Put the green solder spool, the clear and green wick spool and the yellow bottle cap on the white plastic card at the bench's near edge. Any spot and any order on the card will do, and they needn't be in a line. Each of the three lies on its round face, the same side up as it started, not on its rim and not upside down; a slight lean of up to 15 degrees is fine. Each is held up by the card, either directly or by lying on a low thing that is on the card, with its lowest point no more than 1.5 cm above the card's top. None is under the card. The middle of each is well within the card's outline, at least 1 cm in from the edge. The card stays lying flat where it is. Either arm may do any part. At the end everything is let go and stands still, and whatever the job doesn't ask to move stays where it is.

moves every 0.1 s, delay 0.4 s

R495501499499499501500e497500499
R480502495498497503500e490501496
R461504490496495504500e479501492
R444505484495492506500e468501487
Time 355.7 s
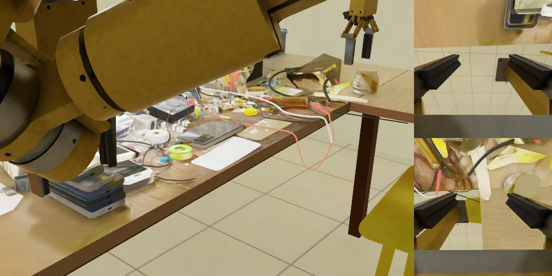C520 R605573582500600500566500575092e654521584 L461571394501600503564498577091e456525348

R433506478495489507500e461500482
R426508473495486507500e455497477
R423508470497484506500e452493473
R424508467499483505500e450489469
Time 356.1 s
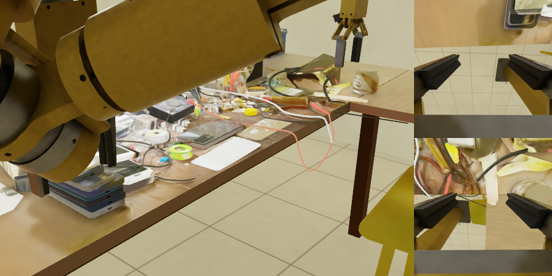C520 R591575579495600495560507580092e647522580 L461571394501600503564498577091e456525348

R428507465502481505500e452485466
R436507465504480503500e456482465
R445506468506480502500e460480465
R454503471507482502500e467480468
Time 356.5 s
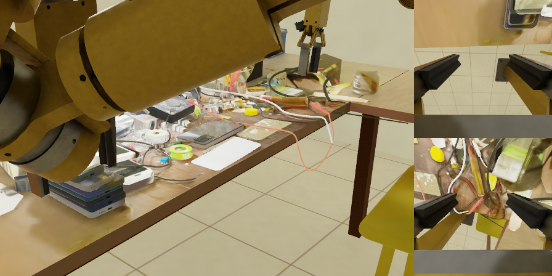C520 R561580569489599490539514591092e629520570 L461571394501600503564498577091e456525348

R464502476507484501500e474482472
R475500483507488500500e481485478
R484498490504493501500e489490487
R492497496501497501500e496496495
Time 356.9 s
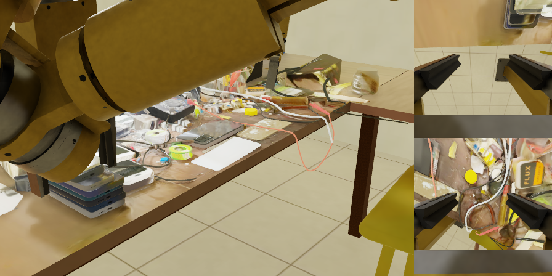C520 R539584557488599495512507599092e614513557 L461571394501600503564498577091e456525348

R498498500
R498499501
R498499501
R499498501
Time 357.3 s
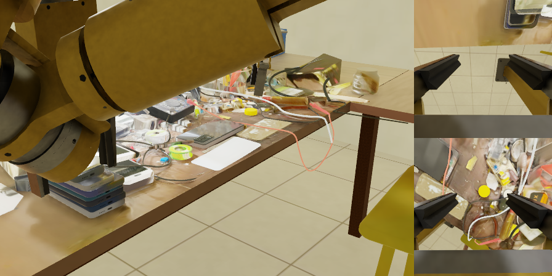C520 R532585552489599500499500600092e608509550 L461571394501600503564498577091e456525348

R499498501
hold
hold
hold
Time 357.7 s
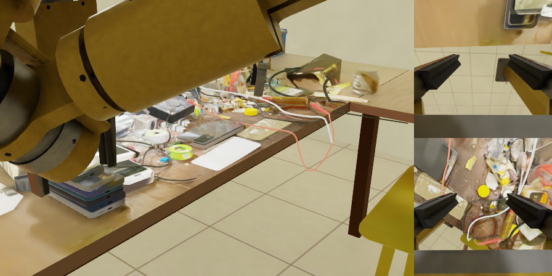C520 R532585552489599499499500600092e607509550 L461571394501600503564498577091e456525348

R498504502500506500480
R497509502500511500480
R498511501500512500467
R498512500500513500482
R498512500500512500475
R499512499500510500486
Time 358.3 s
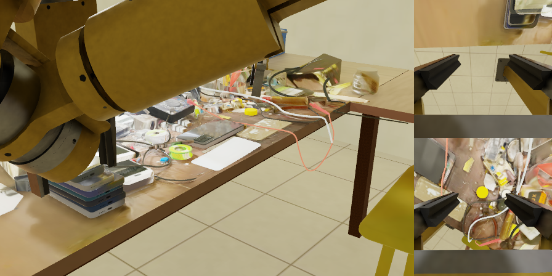C520 R531586553488599501508500600072e607510550 L461571394501600503564498577091e456525348

R499512499500505500491
R499512499
R500509499
R500507499
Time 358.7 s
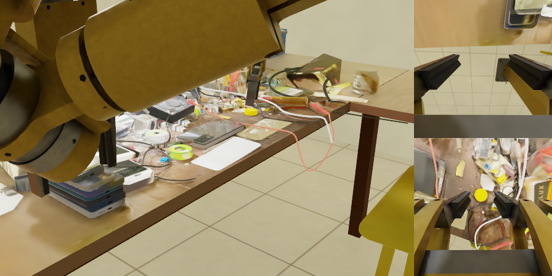C520 R530590554488599503526500597040e607512548 L461571394501600503564498577091e456525348

R500504500500500499476
R501501500500500499476
R500499499500500500484
R500500500500500500492
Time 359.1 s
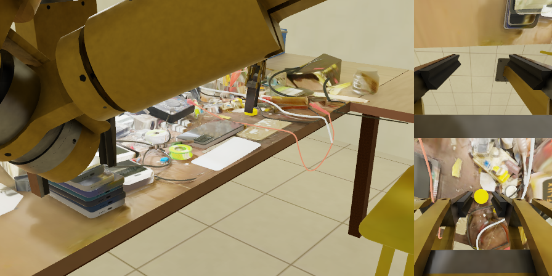C520 R530594554488599503527500596039e607513547 L461571394501600503564498577091e456525348

R500500500500500500492
R500500500500500500492
R500493500
R500486500
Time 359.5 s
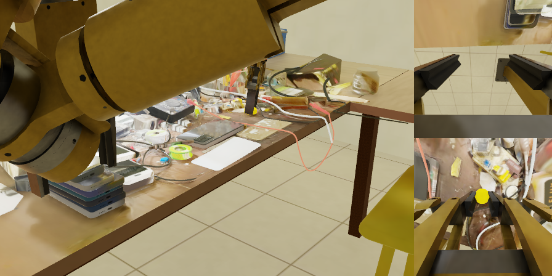C520 R530595554489599504527500596024e607512547 L461571394501600503564498577091e456525348

R497476490500496501490
R495468479500492501490
R493465468500491502490
R492465461500491502490
R495480476501494501490
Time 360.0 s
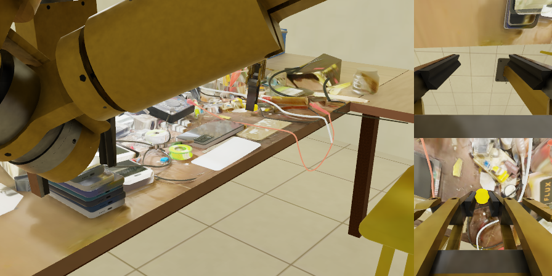C520 R530589552489599503525500597024e606511546 L461571394501600503564498577091e456525348

R497493492
hold
hold
hold
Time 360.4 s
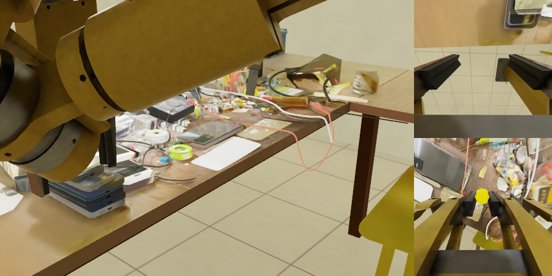C520 R528577539487599502514500599024e603507543 L461571394501600503564498577091e456525348

R494508474500496500490e495502486
R483524415500486500490e487507453
R480531367499479501490e484508428
R489523379499481502490e490506437
R499509440499491501490e497503469
R502502485
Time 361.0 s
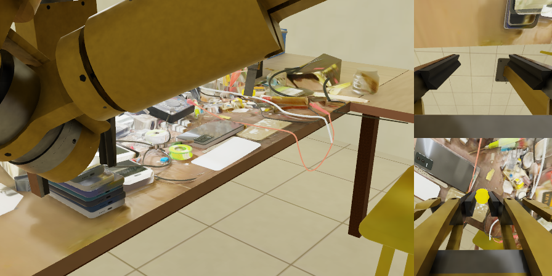C520 R524581527486599502506499600024e601507536 L461571394501600503564498577091e456525348

hold
hold
hold
R500506499
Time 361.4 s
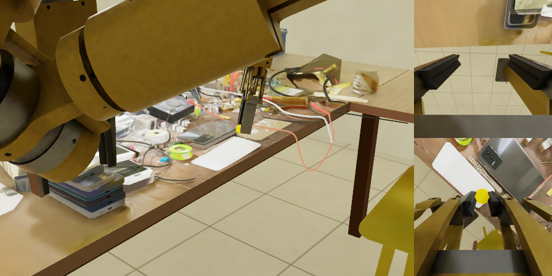C520 R522587496485599498490500599024e598509519 L461571394501600503564498577091e456525348

R499511498
R500514499 Le494488487
R501515499 Le492483484
R501511500 L496499496
R501506500
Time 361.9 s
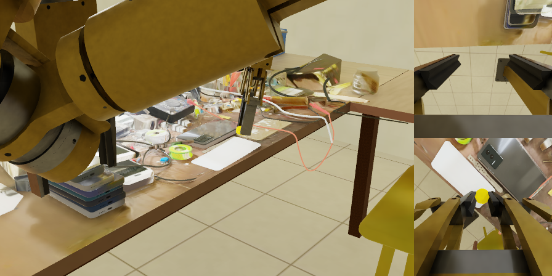C520 R522589496485599498490500600024e599510519 L461571394501600503564498577091e456525347

R501503500500499499515 L502501502
R500501500500499500515e499496502 L502501501e496489490
R500499500500500500513 Le496490491
R499500502 L498499498
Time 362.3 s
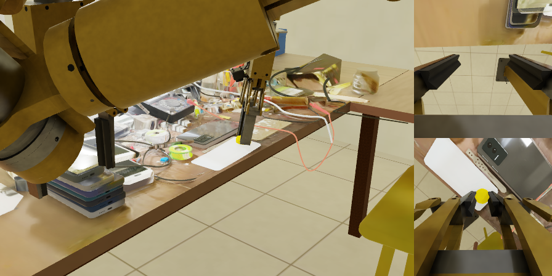C520 R522593496485599498490501600024e599512519 L461571394501600502564498577091e455522344

R499500501
hold
hold
R500491500 L500495500
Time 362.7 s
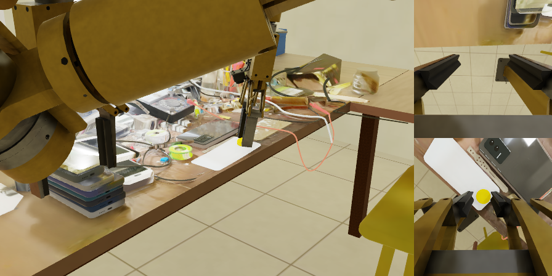C520 R522594496485599498490500599037e599511519 L461572394501600502564498577091e454520342

R500482500 L500490500
R510473505 L503479512500505500493
R521468511 L506471524500509500493e490472528
R532468520 L510467539501511501486e491464539
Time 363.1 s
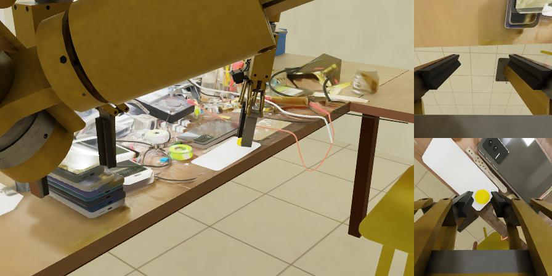C520 R522593496486599498489500599037e599511520 L461571394501600502564497577091e453519344

R540468523 L510466544501511502490
R542469525 L513466548500512501486
R542469525 L514466549500512500491
R542469524 L515466549500512500487e506458542
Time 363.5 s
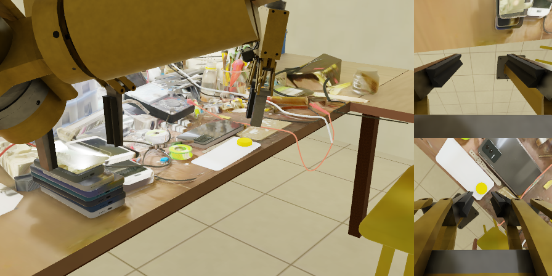C520 R530579499485599497489501599037e600512527 L464561402501600501571498570082e452511354

R542468524 L515466548500512501491e509454538
R523482515e506492522 L506478527501506502494
R504495506e503493512 L503492509
R500499504
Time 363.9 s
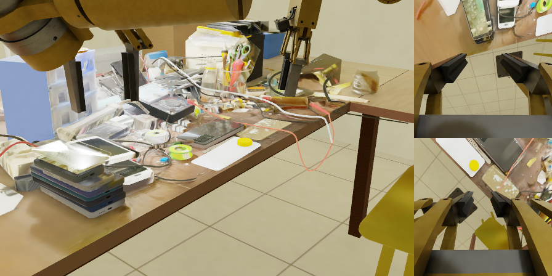C520 R549566508486599498489501599037e605514539 L469548421502600500583498556066e452499372

hold
hold
hold
hold
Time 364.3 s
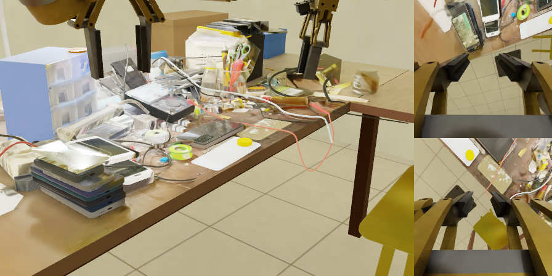C520 R555561511485599498489501599037e606513545 L471543428500600501586499552060e454491380

L503504507e502501503
L510516525501501498500e506505512
L519531548502504497500e513511523
L525546564502506498500e520516532
L527557573503507500500e526520537
L526563574505509503500e530523536
L524564569506511505500e532524533
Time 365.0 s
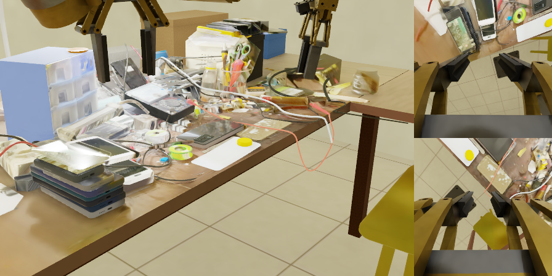C520 R555561512485599498490500599037e606513545 L474549439502600504587496550060e457493385

L521557559505511506500e531522528
L517545544504510506500e527517522
L512528526502507504500e517511513
L506512508500503502500e508505505
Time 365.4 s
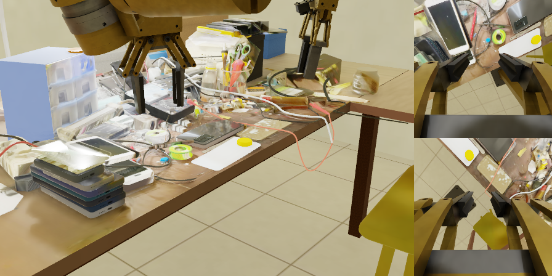C520 R555561512485599498489500599037e606513545 L483573471499599512592496538060e467500397

L502502501
hold
hold
hold
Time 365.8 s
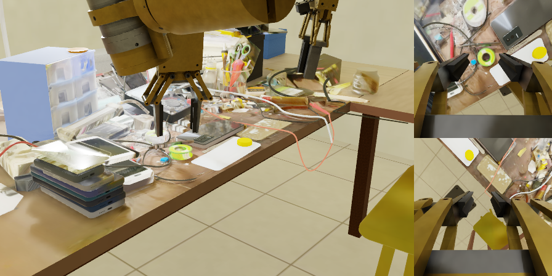C520 R555561512485599498490500599037e606513545 L487585483495599516596500529060e475506404

L502505499500501500500
L504510497501502500500
L504513497500503499500
L502514497
L501514499500501500500
L501514501
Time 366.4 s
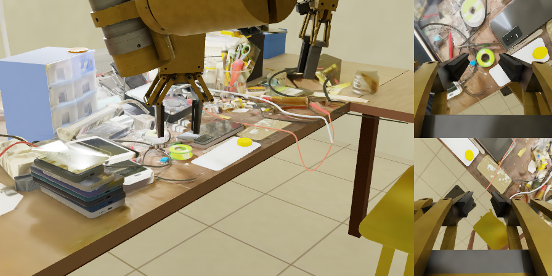C520 R555561512485599498490500599037e606513545 L489587483495598517596501527060e475507404

L500511501
L499508500
L500504500500500500474
L500501500500500500474
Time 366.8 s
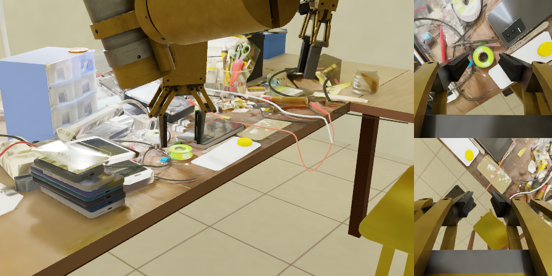C520 R555561512485599498490500599037e606513545 L489592483496598517597500525060e475510403

L500500500500500500482
L500500500500500500492
L500500500500500500492
L500500500500500500492
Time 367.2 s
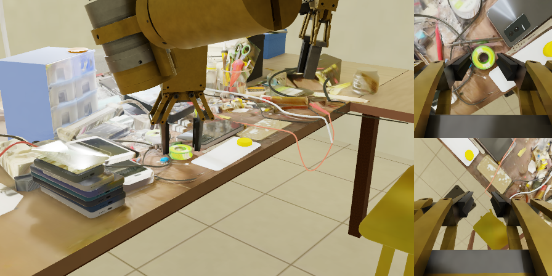C520 R555561512485599498490500599037e606513545 L489594483496598517597500525042e475511403

L500493500
L499486499
L507480501500504500490
L515475503500509500490
L524473505501511500490
L529473506501510500490
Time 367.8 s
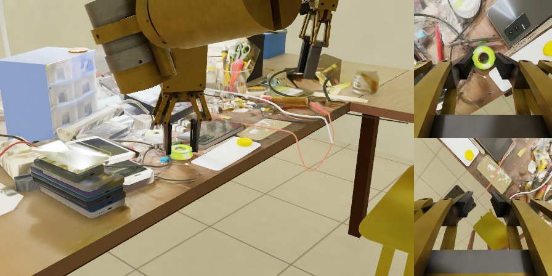C520 R555561512485599498490500599037e606513545 L489592482496599516597500525042e475510403

L518484505500506500490
L506494503
hold
hold
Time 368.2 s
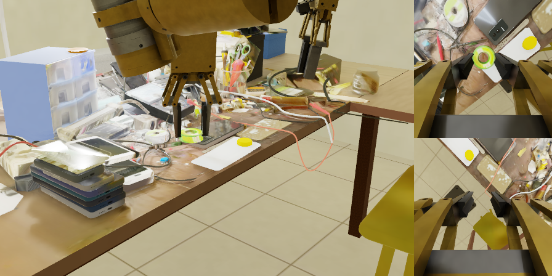C520 R555561512485599498490500599037e606513545 L498582483498599517599500512042e476505406

hold
L515507503500503500490e507504504
L543519507500508500490e520510512
L551522506500510500490e524512514
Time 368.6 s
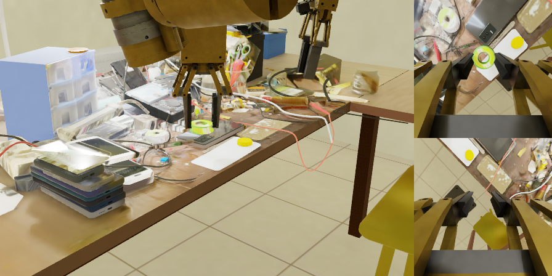C520 R555561512485599498490500599037e606513545 L500581484498599517600500510042e479504408

L530513501500506500490e514507508
L508504499
L501500500
hold
hold
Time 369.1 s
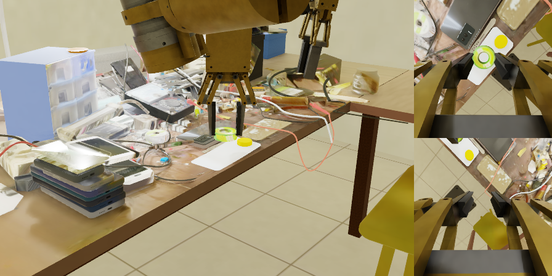C520 R555561512485599498490500599037e606513545 L514587486500598517600500500042e483506411

hold
L500506500
L501512500499500501490
L501514500
L502514500
L501510499
L500506499
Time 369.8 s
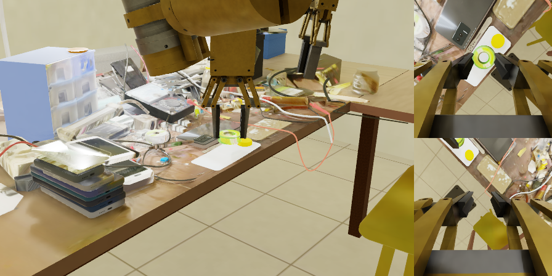C520 R555561512485599498490500599037e606513545 L514589486499599517600501500042e484508411

L500503500500500500515
L500501500500500500515
L500500500500500500513
hold
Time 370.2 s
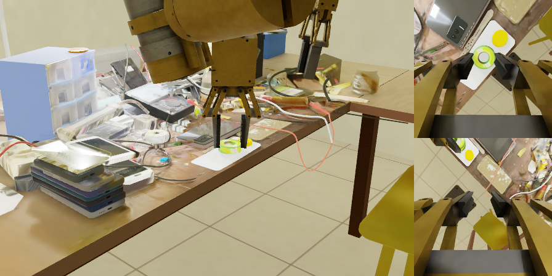C520 R555561512485599498490500599037e606513545 L514593487499599517600501500042e485510411

hold
hold
hold
L500491500
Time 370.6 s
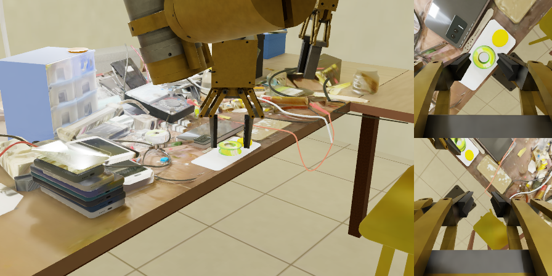C520 R555561512485599498490500599037e606513545 L514593486499599517600501500055e485510411

L500482500
L492475505502494500506
L484471509504489501506
L475470513504488501509
L469470516504488501507
L480481511503493501505
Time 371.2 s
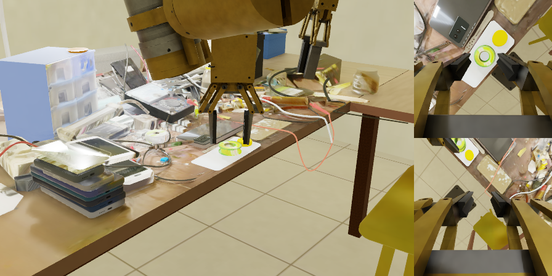C520 R555561512485599498490500599037e606513545 L513588487499599517600501504056e484507412

L494493504
hold
hold
hold
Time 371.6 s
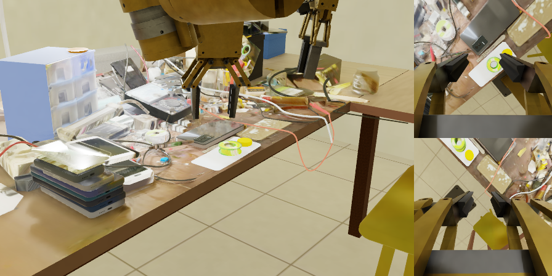C520 R555561512485599498490500599037e606513545 L504577492494597522598502518064e483502412

L493503504500497499500e500500500
L475510514502492499500e500502499
L454516523503486500500e500503499
L439520523503483501500e500504499
L439518518504484502500e500504499
L456513509503489501500e499503498
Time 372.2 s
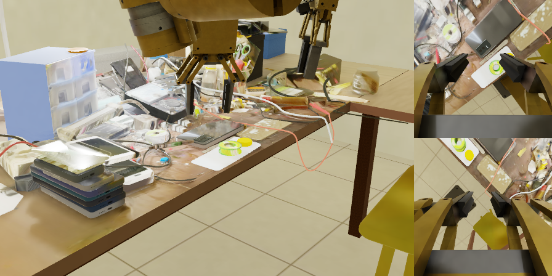C520 R555561512485599498490500599037e606513545 L499578495494597524597500524064e482502412

L481506502500495500500e500501500
L496502500
hold
hold
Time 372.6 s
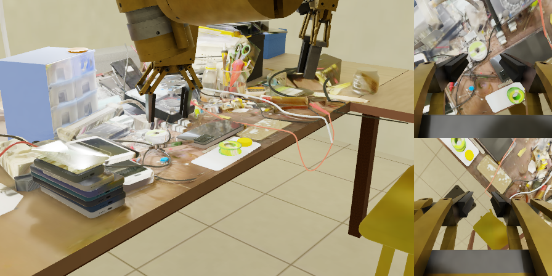C520 R555561512485599498490500599037e606513545 L477585503487596527590500543064e482503411

hold
L501505502
L501510505501501501500
L500512505
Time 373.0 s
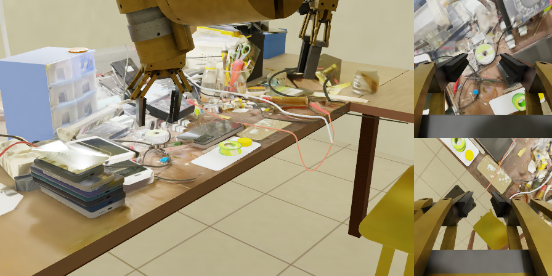C520 R555561512485599498490500599037e606513545 L475586502487596525589500545064e483503411

L500513503
L499513503
L499513503
L499510502
L500507502
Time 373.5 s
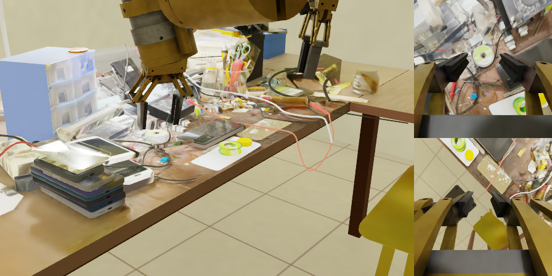C520 R555561512485599498490500599037e606513545 L475589504486595527590501544064e484505412

L500504501500500500475
L500501500500500500475
L500500500500500500482
L500500500500500500493
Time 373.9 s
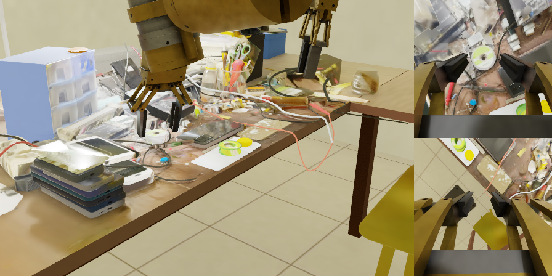C520 R555561512485599498490500599037e606513545 L475593505486595527590501544064e486506413

L500500500500500500493
L500500500500500500493
L500493500
L500486500
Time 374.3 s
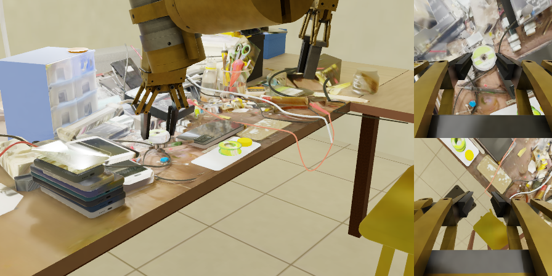C520 R555561512485599498490500599037e606513545 L475594505486595527590501544047e486506413

L507476493500506500490
L514468486500512500490
L519465477500513500490
L524465472501513500490
L514480484501508500490
L501494496
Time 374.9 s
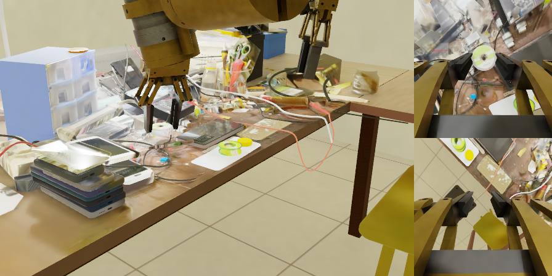C520 R555561512485599498490500599037e606513545 L479586502489596527593501536047e482504410

hold
hold
hold
L503502497e499502499
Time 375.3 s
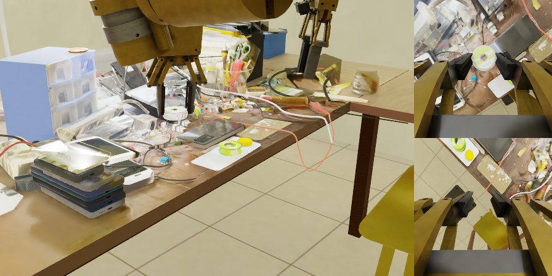C520 R555561512485599498490500599037e606513545 L485577495492596528597501525047e475503405

L510506491500503500490e497506495
L518512483499506500490e494512490
L524517474499508500490e492517487
L528518469499509500490e491520483
L529518466499509500490e492520482
L527515468500508499490e492519482
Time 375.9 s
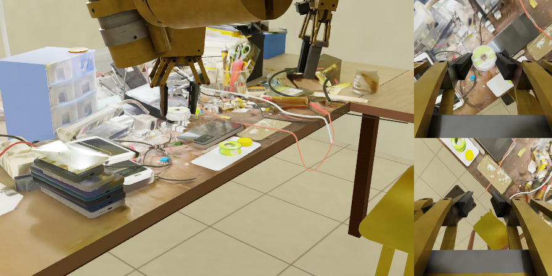C520 R555561512485599498490500599037e606513545 L489578493493595529598501520047e473505403

L522512472500506499490e494515484
L513508481500504500490e496509490
L505503492e498504496
L500501498
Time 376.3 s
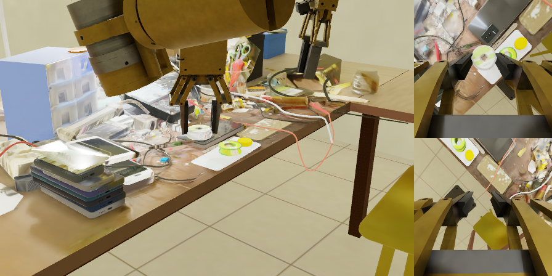C520 R555561512485599498490500599037e606513545 L501585480497596529600501508047e471511398

hold
hold
hold
L501506499
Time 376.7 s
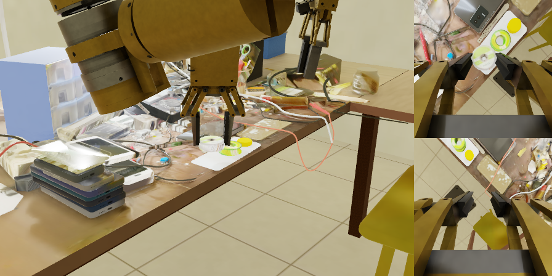C520 R555561512485599498490500599037e606513545 L505587475498596530600501504047e469515394

L502511497499499499490
L501514497
L500515499
L500511499
L500507498
L500503499500500500516
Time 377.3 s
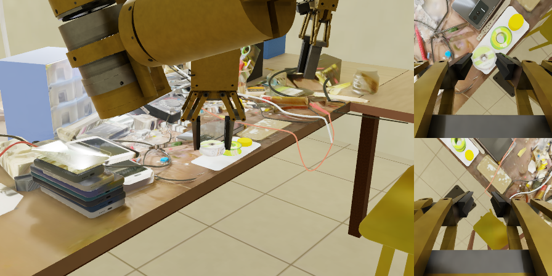C520 R555561512485599498490500599037e606513545 L505590475499596529600500505047e470516394

L500501500500500500516
L500500500500500500513
hold
hold
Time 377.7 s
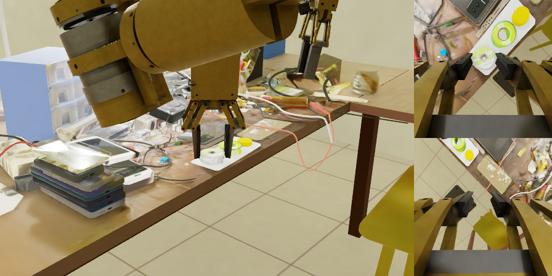C520 R555561512485599498490500599037e606513545 L505593474499596529600500505048e470518393

hold
hold
L500491500
L500482500
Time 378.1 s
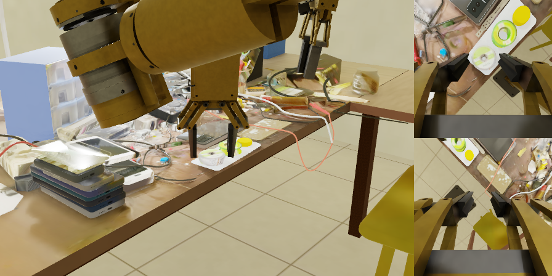C520 R555561512485599498490500599037e606513545 L505593474499596529600500505060e470517393

L497472493
L494465485
L490462476
L488462471
L491478483
L496492496
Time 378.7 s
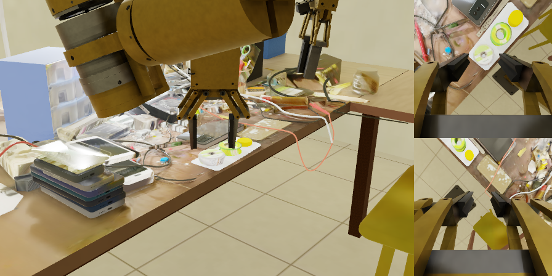C520 R555561512485599498490500599037e606513545 L504584470499596528600500505060e467514392

hold
hold
hold
hold
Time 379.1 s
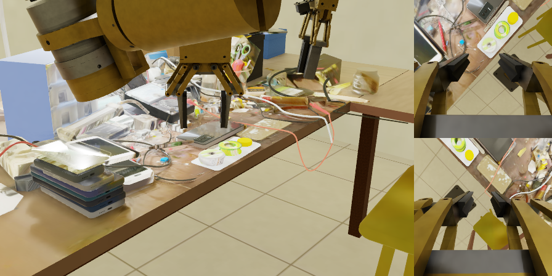C520 R555561512485599498490500599037e606513545 L501574463499596529600500505060e463510389

hold
hold
hold
hold
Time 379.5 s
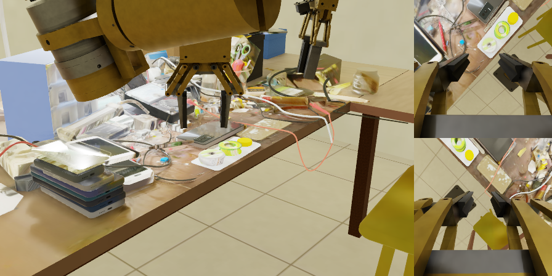C520 R555561512485599498490500599037e606513545 L501574463499596529600500505060e463510389

hold
hold
hold
hold
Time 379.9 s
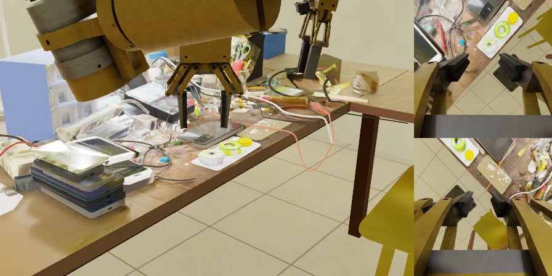C520 R555561512485599498490500599037e606513545 L501574463499596529600500505060e463510389

hold
hold
hold
hold
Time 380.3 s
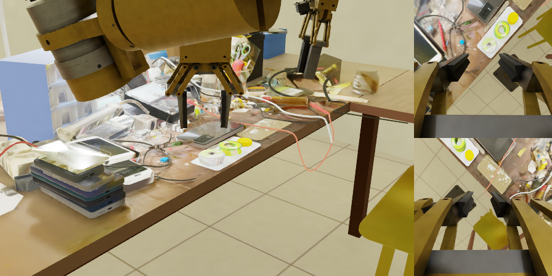C520 R555561512485599498490500599037e606513545 L501574463499596529600500505060e463510389

done
